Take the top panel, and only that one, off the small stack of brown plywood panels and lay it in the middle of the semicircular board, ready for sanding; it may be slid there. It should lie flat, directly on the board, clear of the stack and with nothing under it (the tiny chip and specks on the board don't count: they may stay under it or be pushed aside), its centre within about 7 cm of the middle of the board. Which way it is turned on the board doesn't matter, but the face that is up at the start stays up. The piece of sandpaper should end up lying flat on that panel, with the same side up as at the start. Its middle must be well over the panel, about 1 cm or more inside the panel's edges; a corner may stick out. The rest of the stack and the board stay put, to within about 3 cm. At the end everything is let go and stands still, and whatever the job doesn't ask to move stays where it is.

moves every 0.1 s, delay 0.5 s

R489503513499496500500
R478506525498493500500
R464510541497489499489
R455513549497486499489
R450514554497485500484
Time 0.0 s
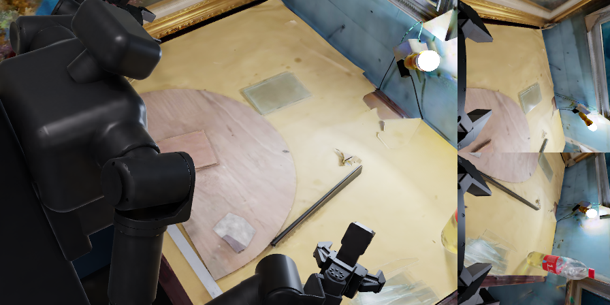C550 R571772396545559567582503443107e467756347 L457770578579558519521503402106e377762497

R451514553497485500490
R451513554497484500488
R452514553496484499492
R451513553496485499487
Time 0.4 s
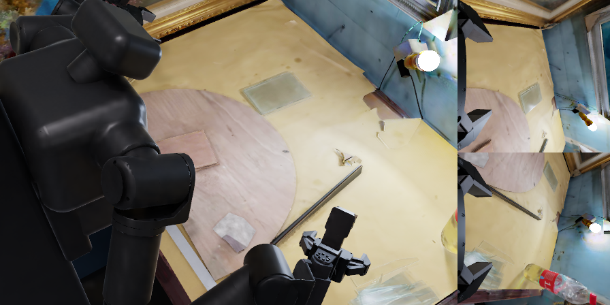C550 R562775408538561569588499452102e464756346 L457770578579558519521503402106e377762497

R450512554497485500491
R449511553497484500487
R449511551497484499492
R448510550497484499488
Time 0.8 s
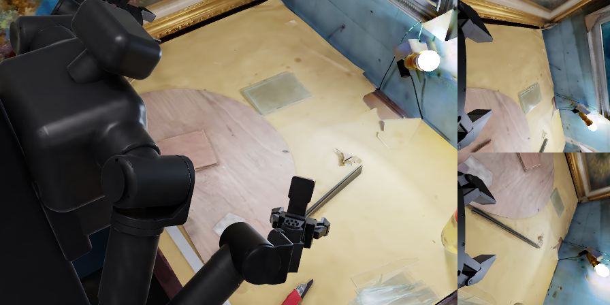C550 R544780430524564573596497471086e462755345 L457770578579558519521503402106e377762497

R446510549497484499491
R445511546497485499489
R443511543497485499493
R442510542497485499491
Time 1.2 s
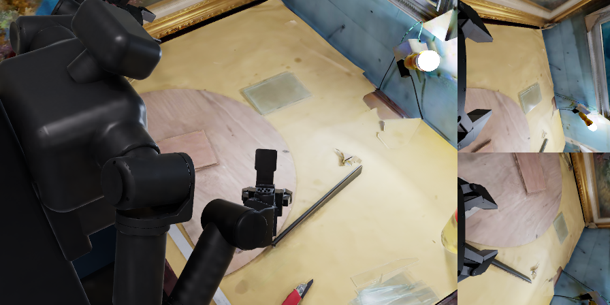C550 R525786451510569572599495491071e470756347 L457770578579558519521503402106e377762497

R441510541498486499494
R439510539498486499491
R438511536497485500493
R439511535496484499489
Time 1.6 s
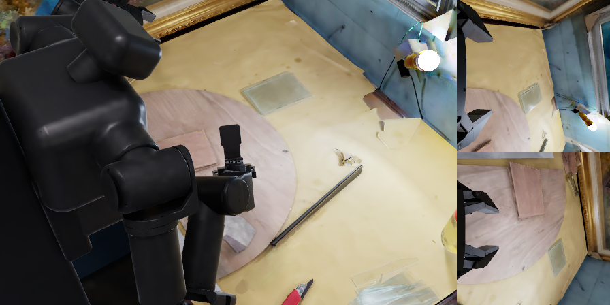C550 R504791469496572569599494512058e481760357 L457770578579558519521503402106e377762497

R439512534496483498492
R439514534497486498492
R441517532498490499495
R454521522499495500500
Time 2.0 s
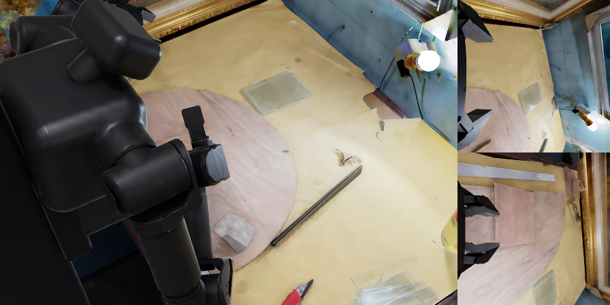C550 R481796485484575564595494531048e486765374 L457770578579558519521503402106e377762497

R468523513
R484516504
R493505500
hold
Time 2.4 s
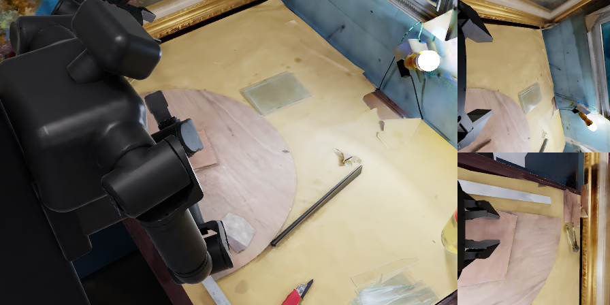C550 R457801500473578556587494550038e485767393 L457770578579558519521503402106e377762497

hold
R500502501
R500504501
R501506501
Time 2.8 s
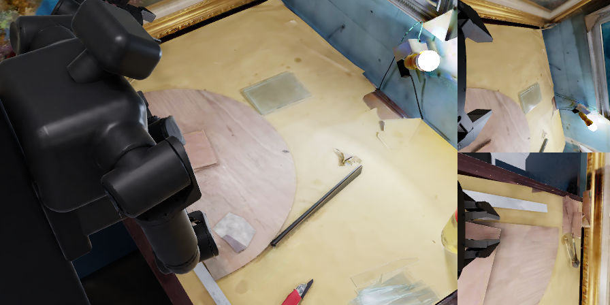C550 R446808505471579555585495552036e478768398 L457770578579558519521503402106e377762497

R501506500
R501506500
R500506500
R501507499e505499501
R501507499e506499501
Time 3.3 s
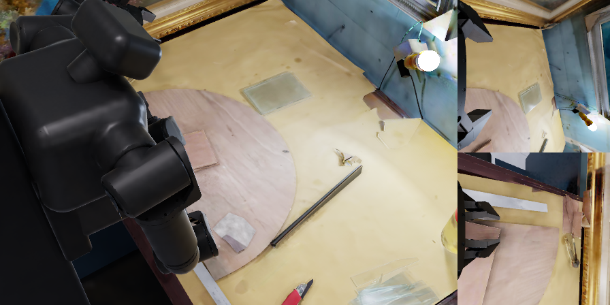C550 R446808505471579555585494552036e478768398 L457770578579558519521503402106e377762497

R503506500
R500500500
R500500500500500500500
hold
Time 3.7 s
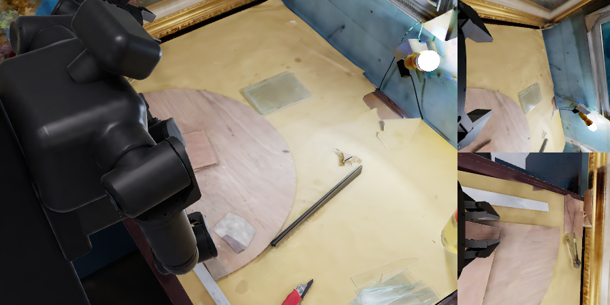C550 R446810506471578555585495552036e478768398 L457770578579558519521503402106e377762497

hold
R501502499
hold
hold
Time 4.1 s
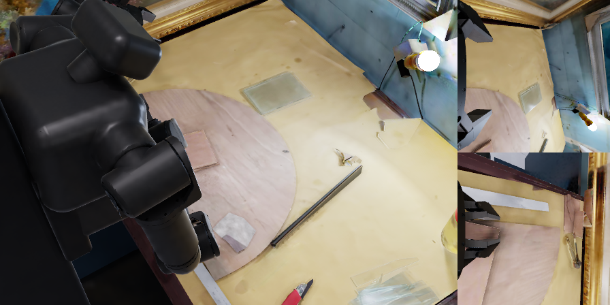C550 R446811506471578555585495552036e479767398 L457770578579558519521503402106e377762497

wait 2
R505501500
R510502499499500499500
R513502502498502499500
R516502505499505499500
R520502509499510499500
R522502512499514499500
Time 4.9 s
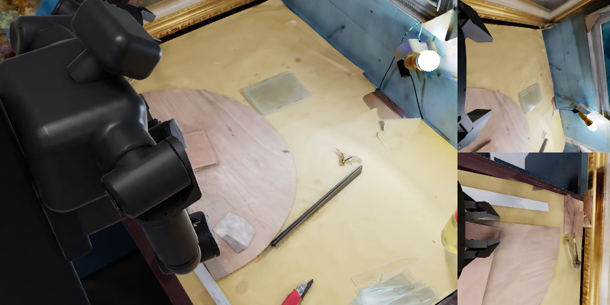C550 R446811506471578556585495552036e479767398 L457770578579558519521503402106e377762497

R522502512499515500500
R521502510500515500500
R522502509500515500500e494499506
R521502509499515501500e508498509
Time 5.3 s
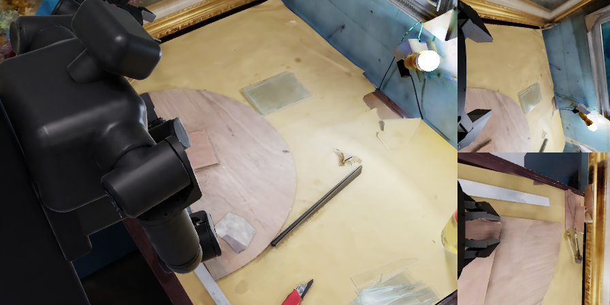C550 R450811507473578556587495549036e479767399 L457770578579558519521503402106e377762497

R526502508499515499500
R529502508499515498500
R527502507499515499500
R530502507499515499500
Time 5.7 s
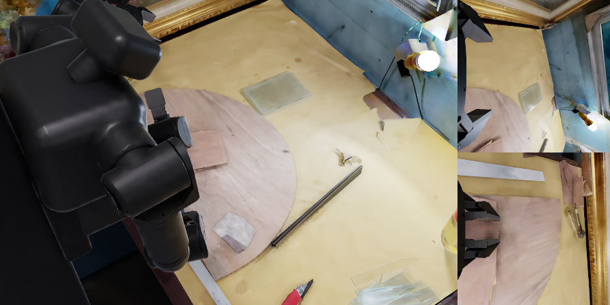C550 R458811512486578561595494530036e474768401 L457770578579558519521503402106e377762497

R530502506499515499500
R529502505499515498500
R528502505499515498500
R526502505499515499500
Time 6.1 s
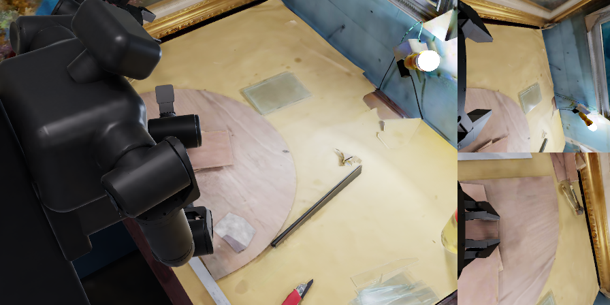C550 R466811515497578563599496509036e477767404 L457770578579558519521503402106e377762497

R527502504499513499500
R527502503499512499500
R527502502499511499500
R526502502499510499500
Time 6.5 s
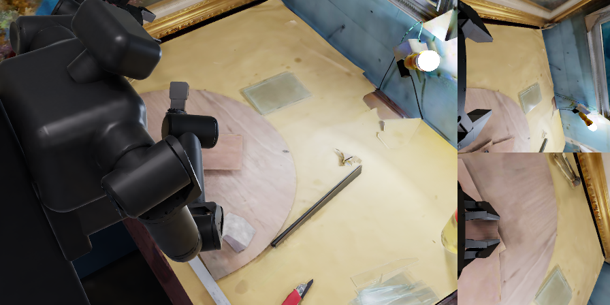C550 R476811518511578561599496488037e482766406 L457770578579558519521503402106e377762497

R524502501500510499500
R522502501500509499500
R521504500499509499500e508497503
R522507499499509498500
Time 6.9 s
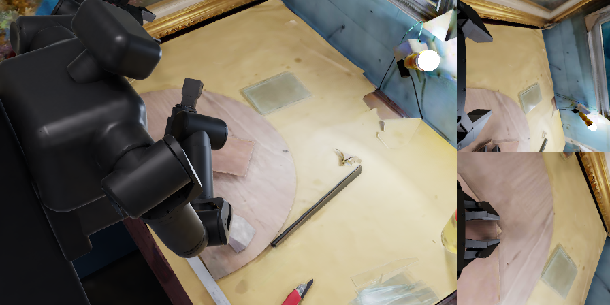C550 R485811519522579558595496470036e485764409 L457770578579558519521503402106e377762497

R521506500499508497500
R519505499498508497500
R518502500499508498500
R518502500499508498500
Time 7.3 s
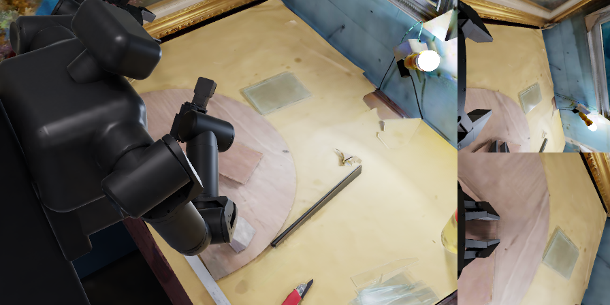C550 R494812519530579554590495456036e487763410 L457770578579558519521503402106e377762497

R518502499499509499500e510495505
R519502498499509499500
R520501496500508499500
R519501496500509499500
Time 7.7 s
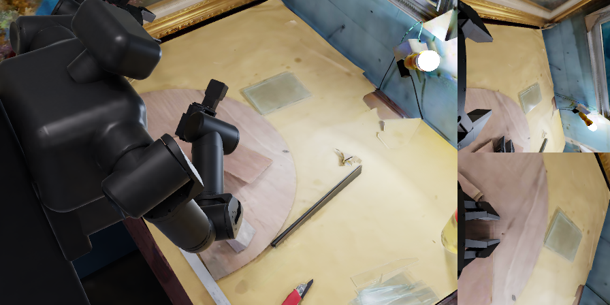C550 R503814518539579548583491445036e490762411 L457770578579558519521503402106e377762497

R519501495500509500500e509496502
R518500495500509500500e511495502
R522500493499509499500
R519501494499509499500
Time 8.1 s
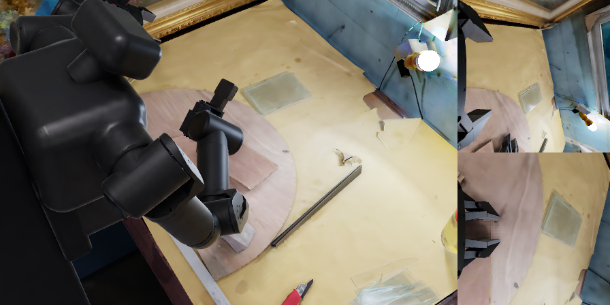C550 R510815518546579542576490435036e492761413 L457770578579558519521503402106e377762497

R515500495500507499500
R510500497500505500500
R505500498e508496501
Re508496501
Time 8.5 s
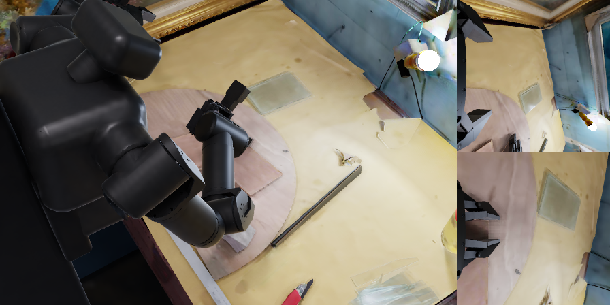C550 R517815515551579535566491426036e494760413 L457770578579558519521503402106e377762497

hold
hold
hold
hold
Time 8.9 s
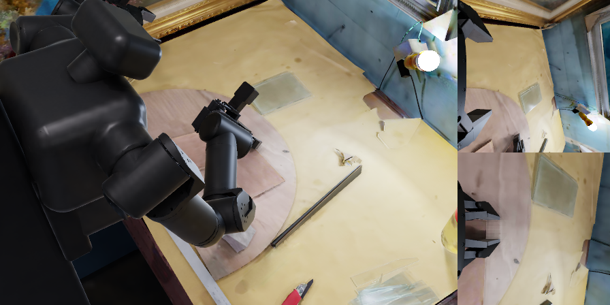C550 R522815513554579530559491420036e495760413 L457770578579558519521503402106e377762497

R499488497
R499476494501501500500
R501479475506505503513
R503491454510508506513
R505502439510510506519
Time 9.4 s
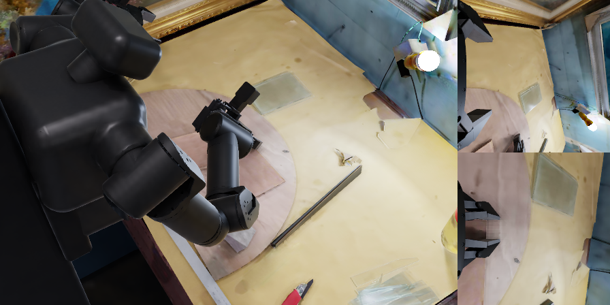C550 R523815513554579530559490420036e497759413 L457770578579558519521503402106e377762497

R503501441510510506512
R501501442509509507517
R502500441510509507512
R503506455507507504510
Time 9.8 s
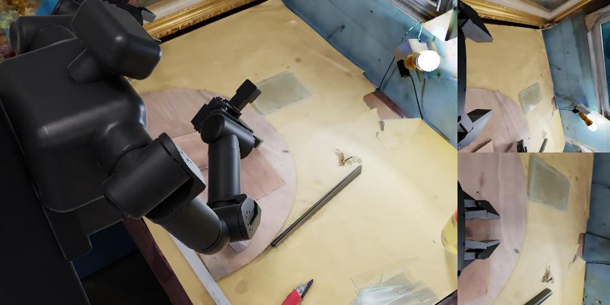C550 R523808506554578531555495417043e497761405 L457770578579558519521503402106e377762497

R501513470503504502505e485497470
R499508488e489500488
R499503495
R500498501
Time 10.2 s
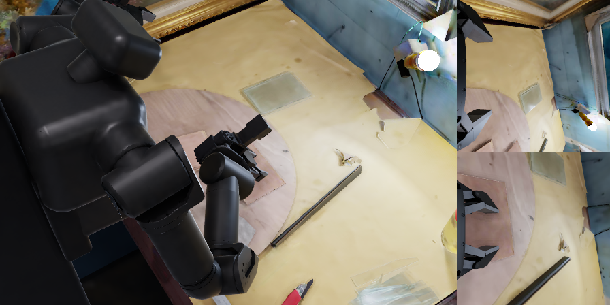C550 R525809482552578535543512410063e494764379 L457770578579558519521503402106e377762497

R500498501
R500498501
R500498501
R500497502
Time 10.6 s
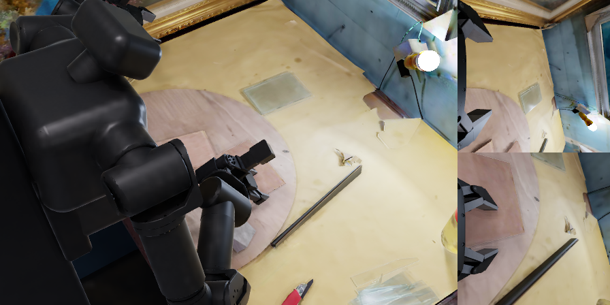C550 R525813472552578535538516409070e490762367 L457770578579558519521503402106e377762497

R500498501
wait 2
R496503498
R493508495
R492509498
R493508502
R493504508
R491502512
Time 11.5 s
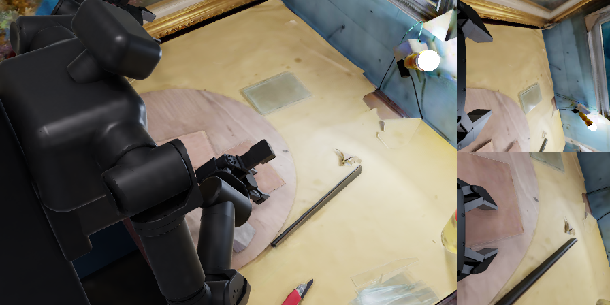C550 R525812472552577536538517409070e490762366 L457770578579558519521503402106e377762497

R488502516
R486502518
R484502520
R484502520
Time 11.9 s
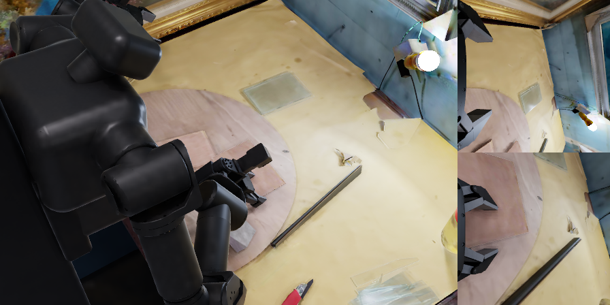C550 R523815471552577536538517409071e488763367 L457770578579558519521503402106e377762497

R484502520
R485501519e488505518
R485502519498499500500
R485503519496500500500
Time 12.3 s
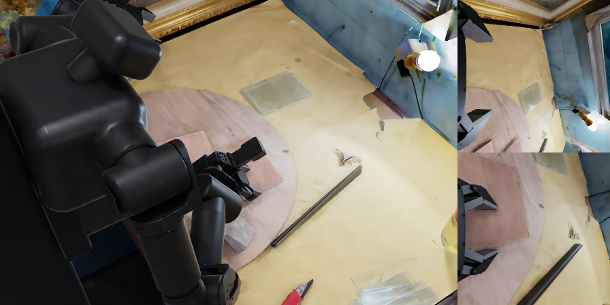C550 R520815477553577536537517409072e486765372 L457770578579558519521503402106e377762497

R485503520497499500500
R484502521498499500500
R488502515
R489502511
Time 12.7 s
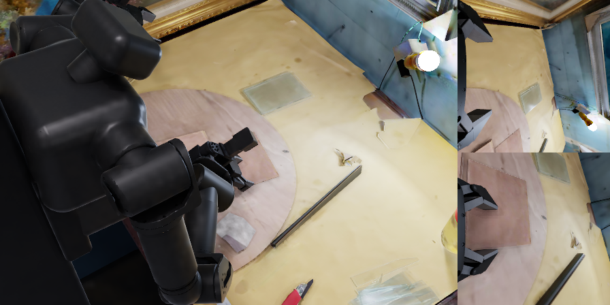C550 R515815485553577535538516409072e483767379 L457770578579558519521503402106e377762497

R495499505
R497496502e509499502
R501488505500491500500e522496498
R506481509500484499500
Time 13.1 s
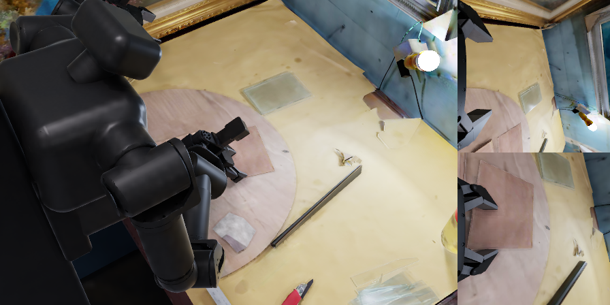C550 R511815492554578532537512408072e480768388 L457770578579558519521503402106e377762497

R510484514500478498500
R511492517501474498500
R513496516500473498500
R512496515500473498500
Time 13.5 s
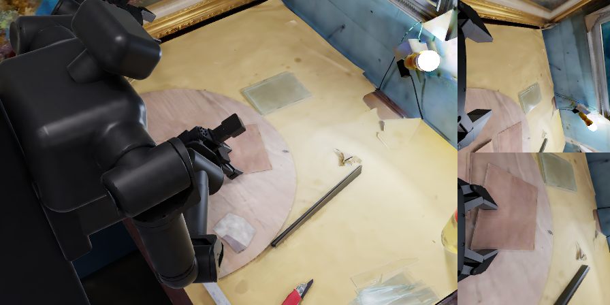C550 R508815494552579533540512409072e482768390 L457770578579558519521503402106e377762497

R513497516500473498500
R513498515500474498500
R513498516500474498500
R513498515499473498500
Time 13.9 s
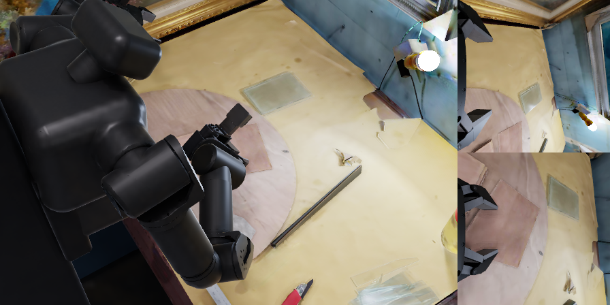C550 R510811499538579549568513427072e496764388 L457770578579558519521503402106e377762497

R513498515499473498500
R514498515500473497500
R513499514499473497500
R513500514499474498500e516475526
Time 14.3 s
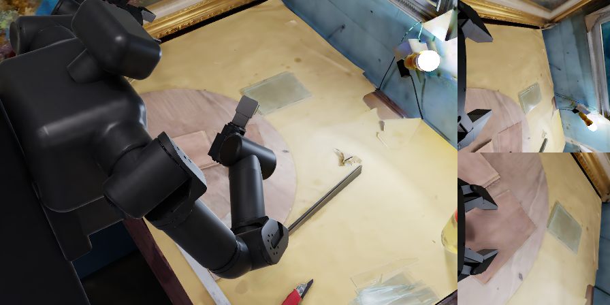C550 R513810506516578561591513460072e511755391 L457770578579558519521503402106e377762497

R511503515500476498500e509481527
R508509514500478499500
R506508507499488498500
R504503503499498498500
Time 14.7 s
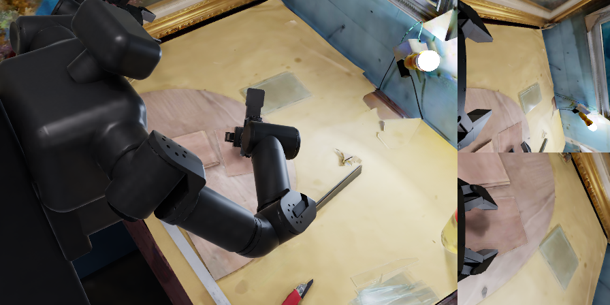C550 R516810511491578562599512499072e523745398 L457770578579558519521503402106e377762497

hold
hold
hold
hold
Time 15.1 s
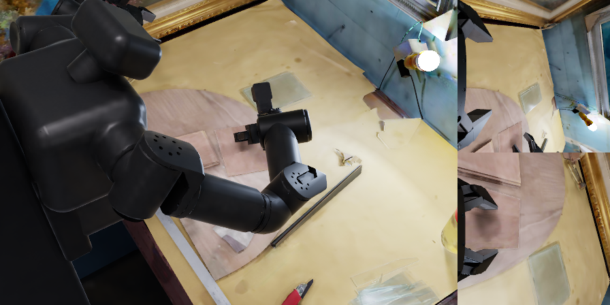C550 R519812516472578556594511531072e527737407 L457770578579558519521503402106e377762497

hold
hold
hold
R502502506500499500500
R504504512500498500500
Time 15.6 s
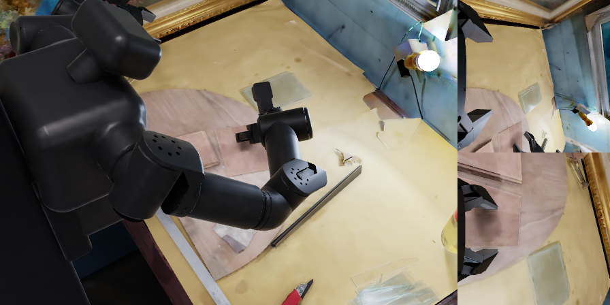C550 R520813517473579556594511532072e527736409 L457770578579558519521503402106e377762497

R500506514
R497507512
R492506505
R491504500
R487503496
R485502494
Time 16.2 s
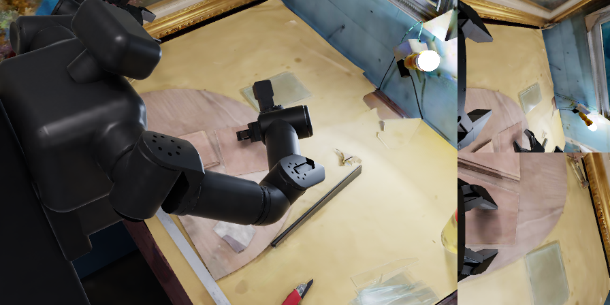C550 R521814520472579555594511533072e526736412 L457770578579558519521503402106e377762497

R485501493
R486501492
R489501494
R492502495
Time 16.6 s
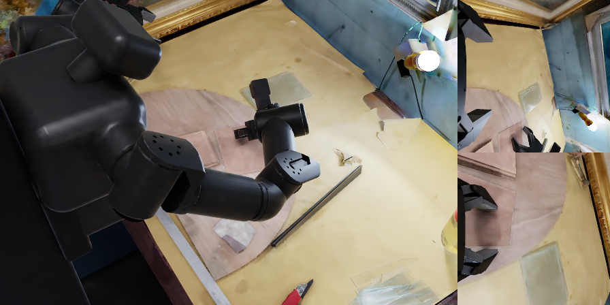C550 R518815522472579555594510533072e525737415 L457770578579558519521503402106e377762497

R495501496
R497500497499500502500
R500495499499500503500
R502490499498500504500
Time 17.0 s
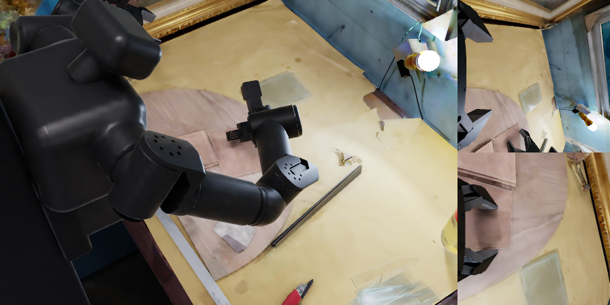C550 R513815520472579555594510533072e525738413 L457770578579558519521503402106e377762497

R488490494498500505500
R474492490499500505500
R458497484499499504500
R453500480
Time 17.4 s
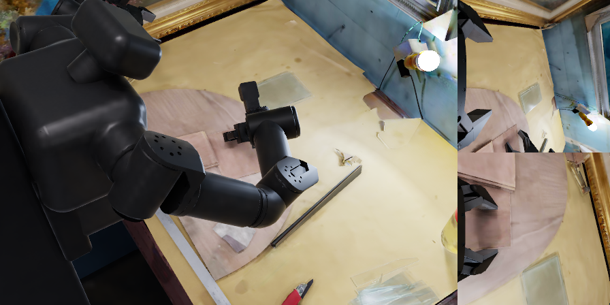C550 R511815519471578555594511533072e525739412 L457770578579558519521503402106e377762497

R453501480
R456502481e485521483
R465502486e486519487
R472501490
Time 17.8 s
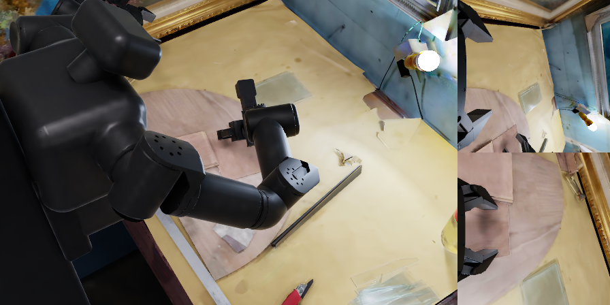C550 R504812517466578553593518533072e525739410 L457770578579558519521503402106e377762497

R480500493
R482500493
R490500496
R495499498
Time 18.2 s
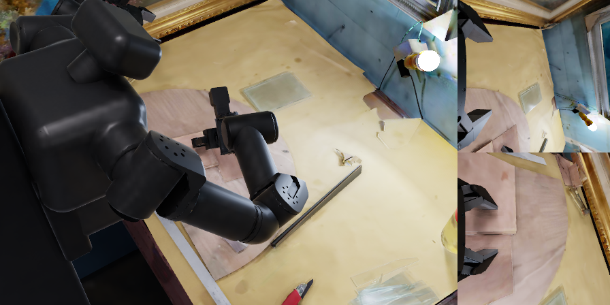C550 R487813510465578552592519533072e521745405 L457770578579558519521503402106e377762497

R505492500501500499500
R511485501
R514476497
R514470492
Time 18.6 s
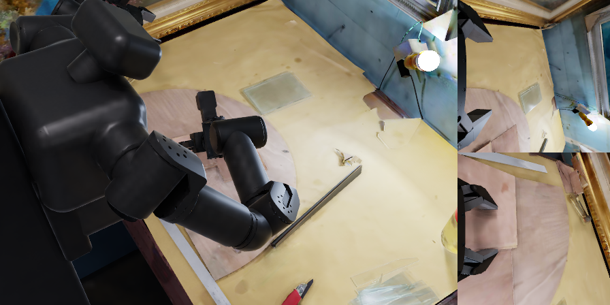C550 R479813508465578552592519533072e518749403 L457770578579558519521503402106e377762497

R516475473501497495494
R518482456501494491494
R518493445500492489490
R516497443501491489493
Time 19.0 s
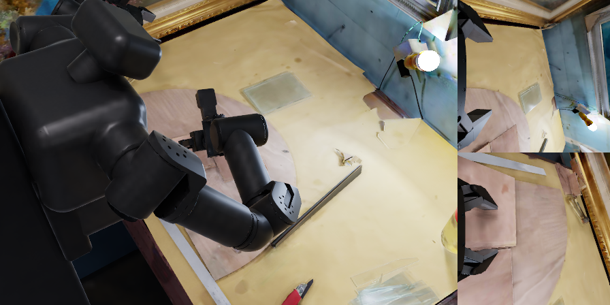C550 R481809507465578552592519534072e520748401 L457770578579558519521503402106e377762497

R515499442500491489489e510482449
R514499441500491489492e506479449
R511500441500491490489
R512501440499491490493
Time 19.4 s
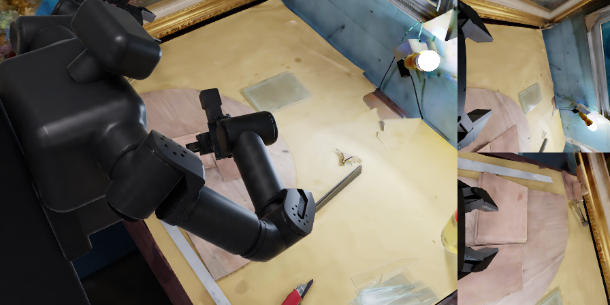C550 R487801494469580551592511539066e526742391 L457770578579558519521503402106e377762497

R513499441500491490490
R513499441500491490493
R511508442499492491490
R508516445499493492493
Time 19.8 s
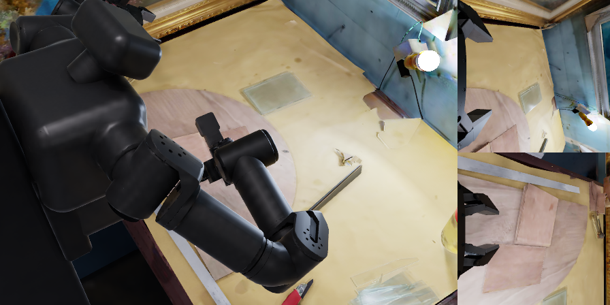C550 R493800471476584548586496550054e530733371 L457770578579558519521503402106e377762497

R503524459498497496494
R498527474
R498517489e493505494
R499506494e495503495
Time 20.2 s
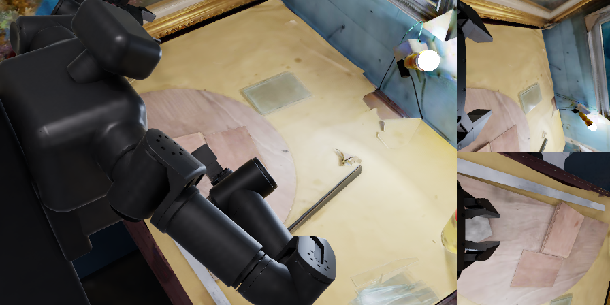C550 R499800448484587546577482561042e528720351 L457770578579558519521503402106e377762497

hold
hold
hold
hold
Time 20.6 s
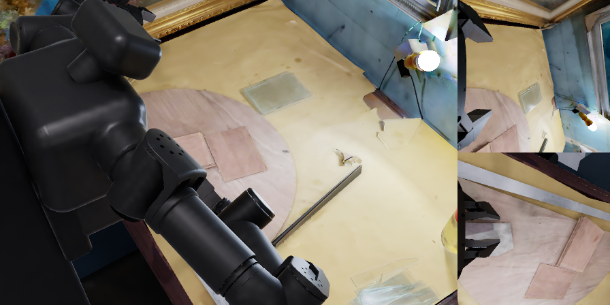C550 R500809435487589544573478564036e524715341 L457770578579558519521503402106e377762497

hold
hold
hold
R500502501
R500504502
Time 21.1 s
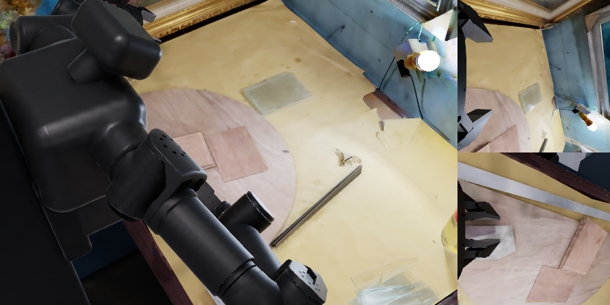C550 R500809434487589544574479564036e522715340 L457770578579558519521503402106e377762497

R500505503
R500504503
R500504502
R500505502
R500506502
R500505502
R499505501
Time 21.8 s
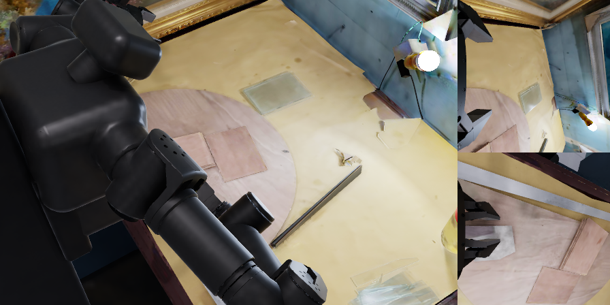C550 R500810435487589544574479564036e523716341 L457770578579558519521503402106e377762497

R499505500
R499506500
R499505500
R499505500
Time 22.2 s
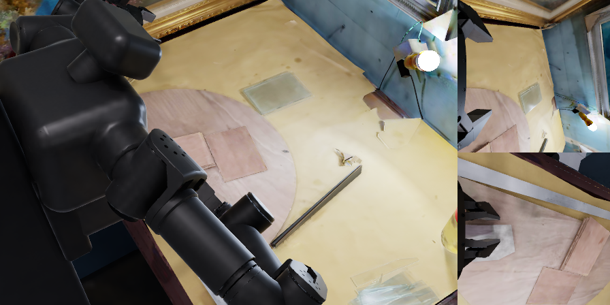C550 R500812436487589544574479564036e523717342 L457770578579558519521503402106e377762497

R499506500
R499506500
R500500500
R500500500
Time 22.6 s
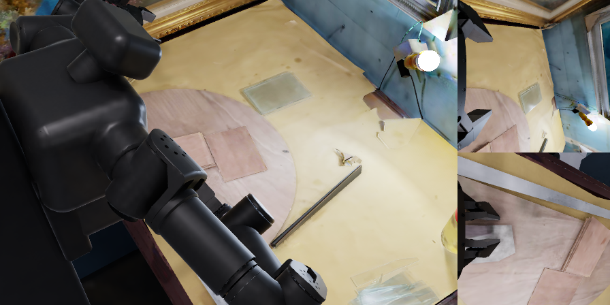C550 R500814436487589544574479564036e523718342 L457770578579558519521503402106e377762497

hold
hold
R500500501501500500489
R500501501501500500489
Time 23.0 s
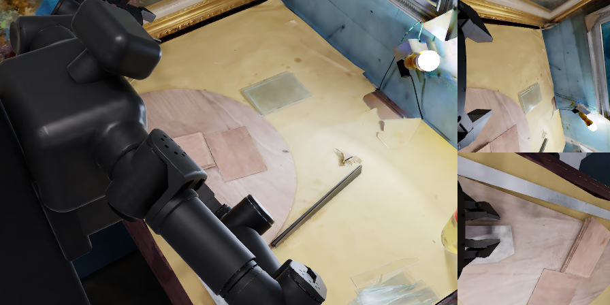C550 R500814436487589544574479564036e523718342 L457770578579558519521503402106e377762497

R501501500500500500468
R501501499499500500474
R500502498499500500482
R501502498500500500484
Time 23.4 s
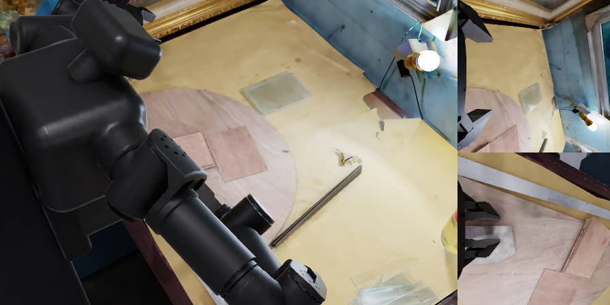C550 R500814436487589544574479564034e523718342 L457770578579558519521503402106e377762497

R501502499500500500485
R501502499499500500485
R501494499
R501487499
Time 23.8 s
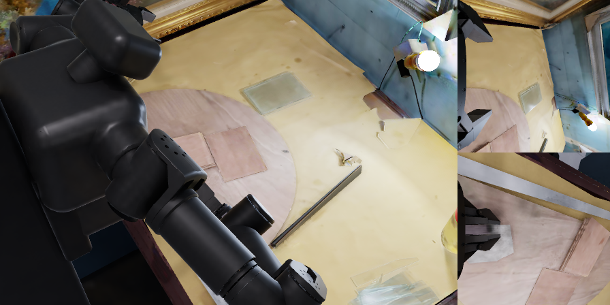C550 R500814436487588545573479564017e523718342 L457770578579558519521503402106e377762497

R502475499500501499488
R502466501501501499490
R501466502501500500490
R502471502501500499490
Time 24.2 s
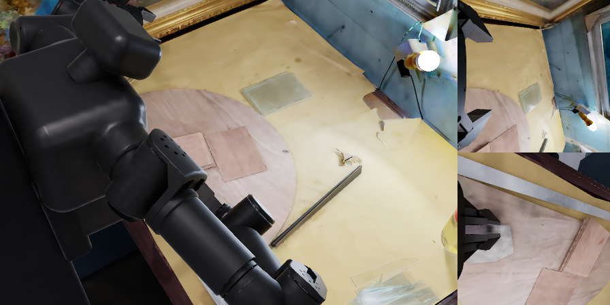C550 R500813436486588545573479565015e523718342 L457770578579558519521503402106e377762497

R503484501
R502494501
hold
hold
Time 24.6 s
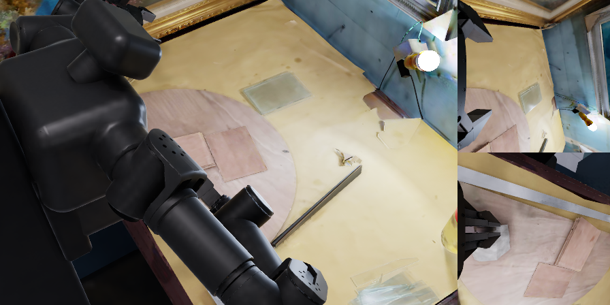C550 R499803436486589544574480564011e522714339 L457770578579558519521503402106e377762497

hold
hold
hold
hold
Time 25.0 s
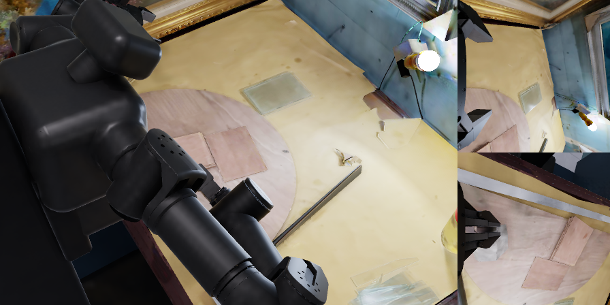C550 R500798436487588545574478564011e523712339 L457770578579558519521503402106e377762497

R500501515499502500490
R499501530499504500490
R498498553502505500490
R499499562502507500490
R498499568502507500490
R498500567501508500490
R498500566501508500490e489543567
R497500566501508501490
R495501564500509502491
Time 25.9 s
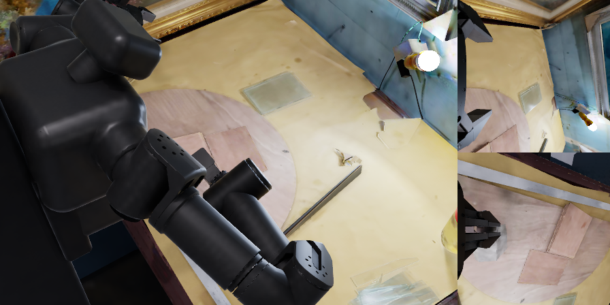C550 R500798449490589544578480559011e528722352 L457770578579558519521503402106e377762497

R497501565500509501491
R496513558500508501491
R498525550500507500491
R499532526500504500491
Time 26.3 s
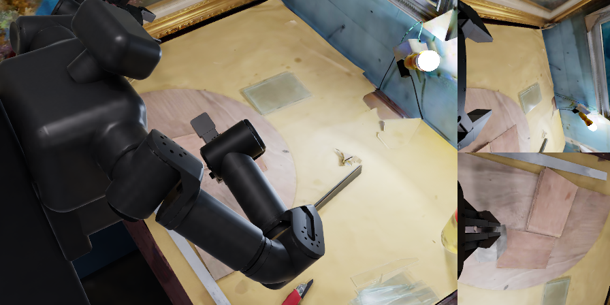C550 R501798475496589546584478549011e528738379 L457770578579558519521503402106e377762497

R496534507
R499526497e501500498
R499515496e503497500
R502504500500500499514
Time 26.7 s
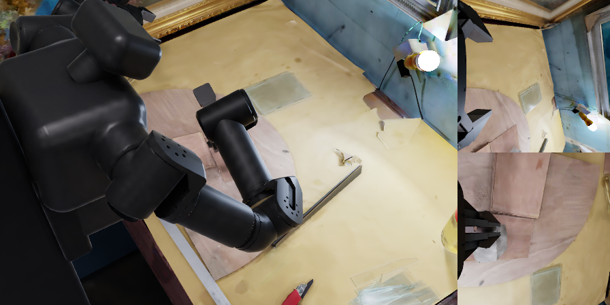C550 R501801500501589546590479539011e521746401 L457770578579558519521503402106e377762497

R501501500500500500513
R500500500500500500523
R501499500500500500516
R497484501500500501518
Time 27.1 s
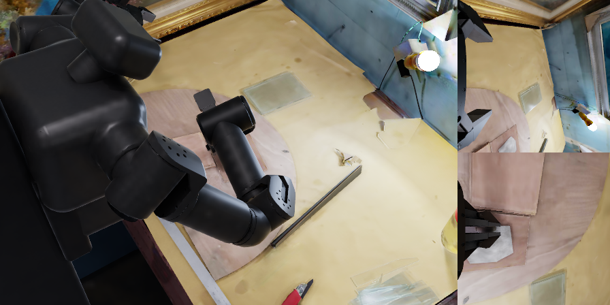C550 R500812504501589546591480537011e518748405 L457770578579558519521503402106e377762497

R495469501500500503511
R485477507502501510515
R476494509503501517511
R471508505503502520516e497506491
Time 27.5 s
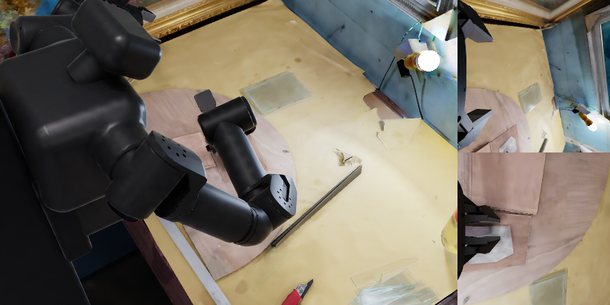C550 R500812504501589546591480537029e519748405 L457770578579558519521503402106e377762497

R473510504502503519511e496506491
R477511503501503518515
R472510504502502520511
R483507502501501512507
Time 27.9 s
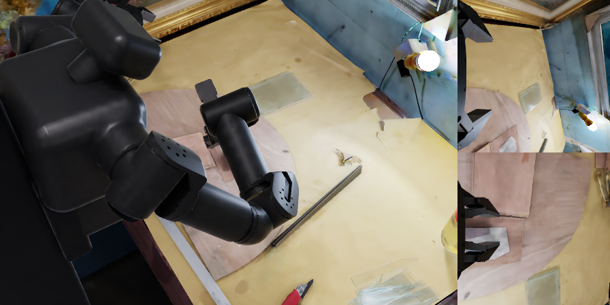C550 R496804505492588547592488537048e519747406 L457770578579558519521503402106e377762497

R496505499500501503500
hold
hold
hold
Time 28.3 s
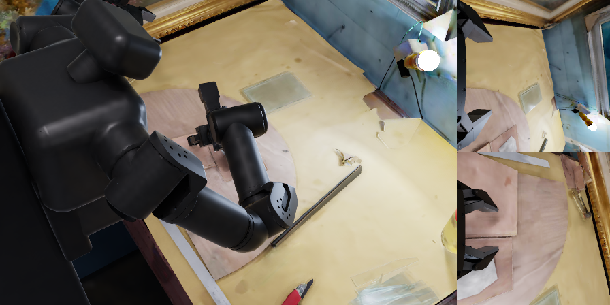C550 R485807508470580552593513534066e517750403 L457770578579558519521503402106e377762497

hold
R499506501
R498511501
R497514500
R495513500
R493508499
R490504497
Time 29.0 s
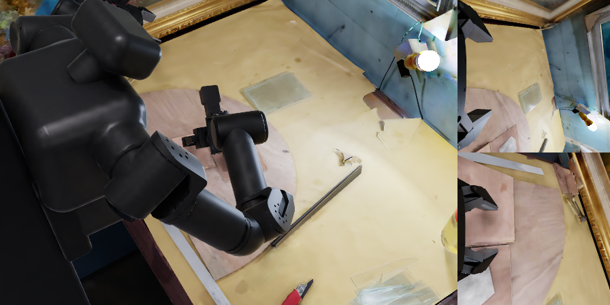C550 R482808508465577553592519533070e515752402 L457770578579558519521503402106e377762497

R489501497
R487500496
R490500498
R494500499
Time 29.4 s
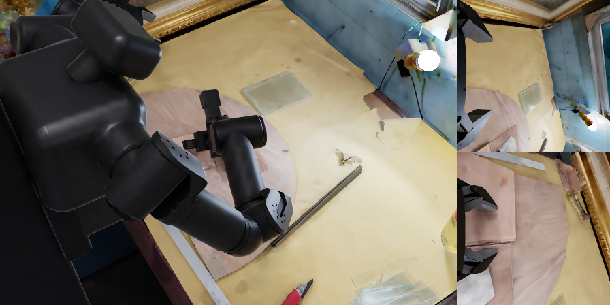C550 R482813509466577553593518533070e514752402 L457770578579558519521503402106e377762497

R500492500
R503484501
R507473498
R510466492
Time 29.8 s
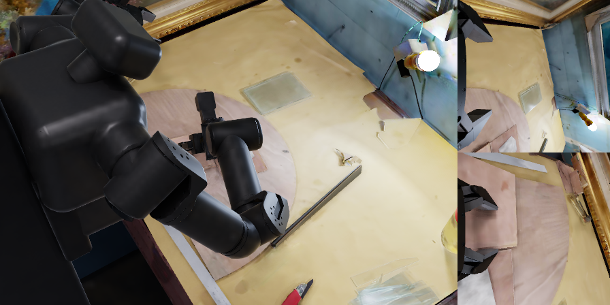C550 R479813508466578553593518533070e513753401 L457770578579558519521503402106e377762497

R520466476501500497500
R528469463503500495500
R535477453503501493500
R534482450503501492500
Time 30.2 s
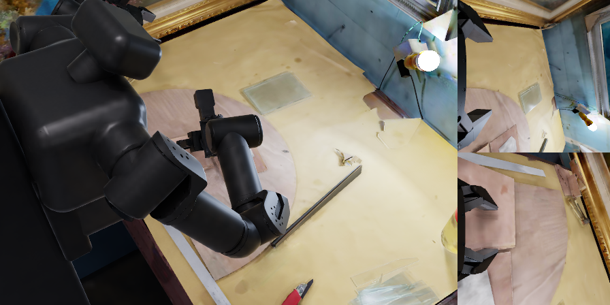C550 R479809507465578552592520533070e514753400 L457770578579558519521503402106e377762497

R534485448502501492500
R533484449503501493500
R526487459502501494500
R520492468501500495500
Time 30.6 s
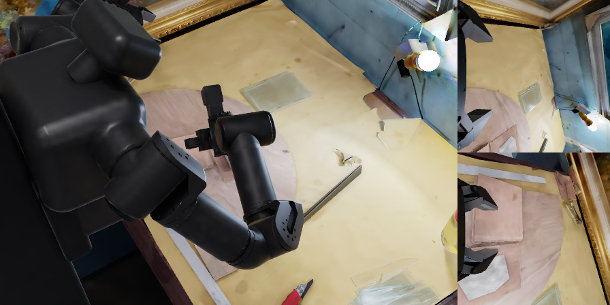C550 R487797496468578554593514534070e520749389 L457770578579558519521503402106e377762497

R508495485
R503500494e497500494
hold
R498500500
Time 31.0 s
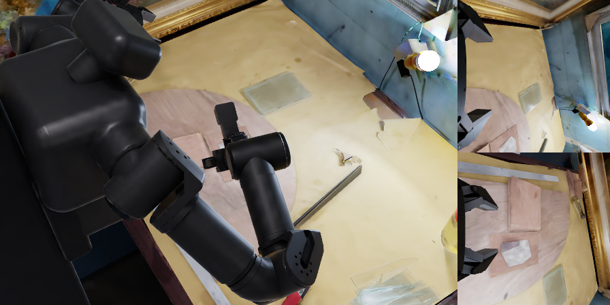C550 R500790475478579557595503532070e524740367 L457770578579558519521503402106e377762497

R498499501
hold
hold
hold
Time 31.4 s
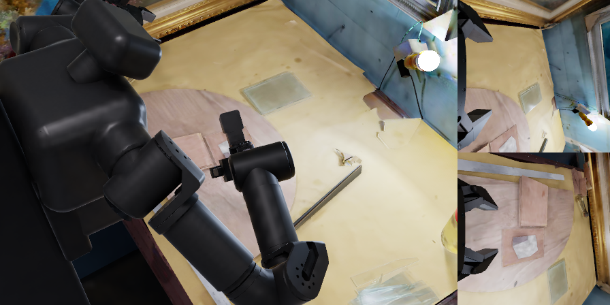C550 R504789469481579558595499532070e525735359 L457770578579558519521503402106e377762497

hold
hold
hold
hold
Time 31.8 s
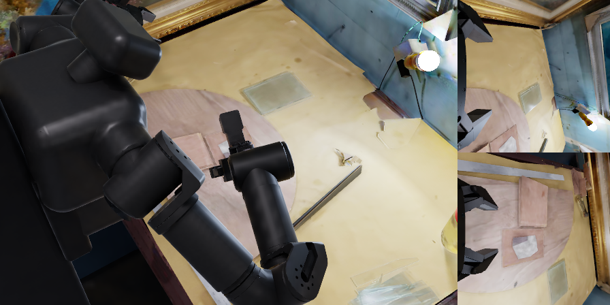C550 R504789469481579558595500532070e524735359 L457770578579558519521503402106e377762497

hold
hold
hold
hold
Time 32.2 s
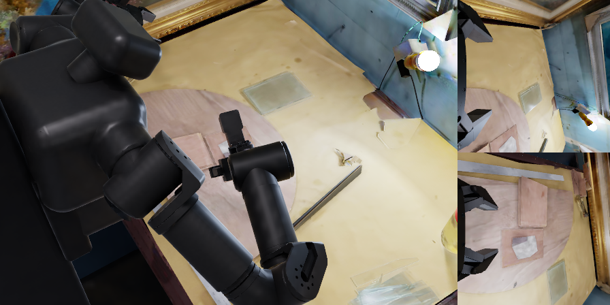C550 R504788469480579558595500533070e524735359 L457770578579558519521503402106e377762497

hold
hold
hold
hold
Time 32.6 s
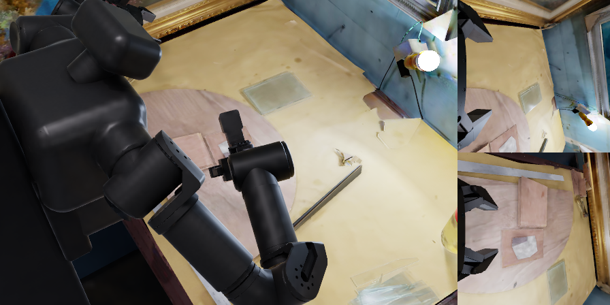C550 R504788469480579558595500533070e524735359 L457770578579558519521503402106e377762497

hold
hold
hold
hold
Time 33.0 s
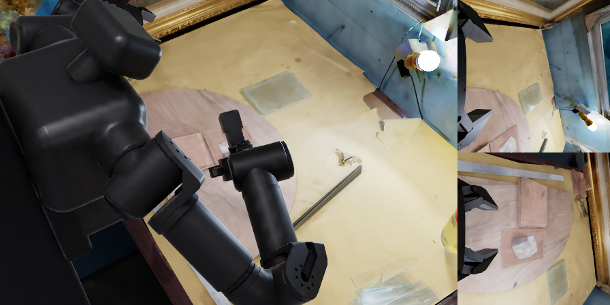C550 R504788469480579558595500533070e524735359 L457770578579558519521503402106e377762497

done
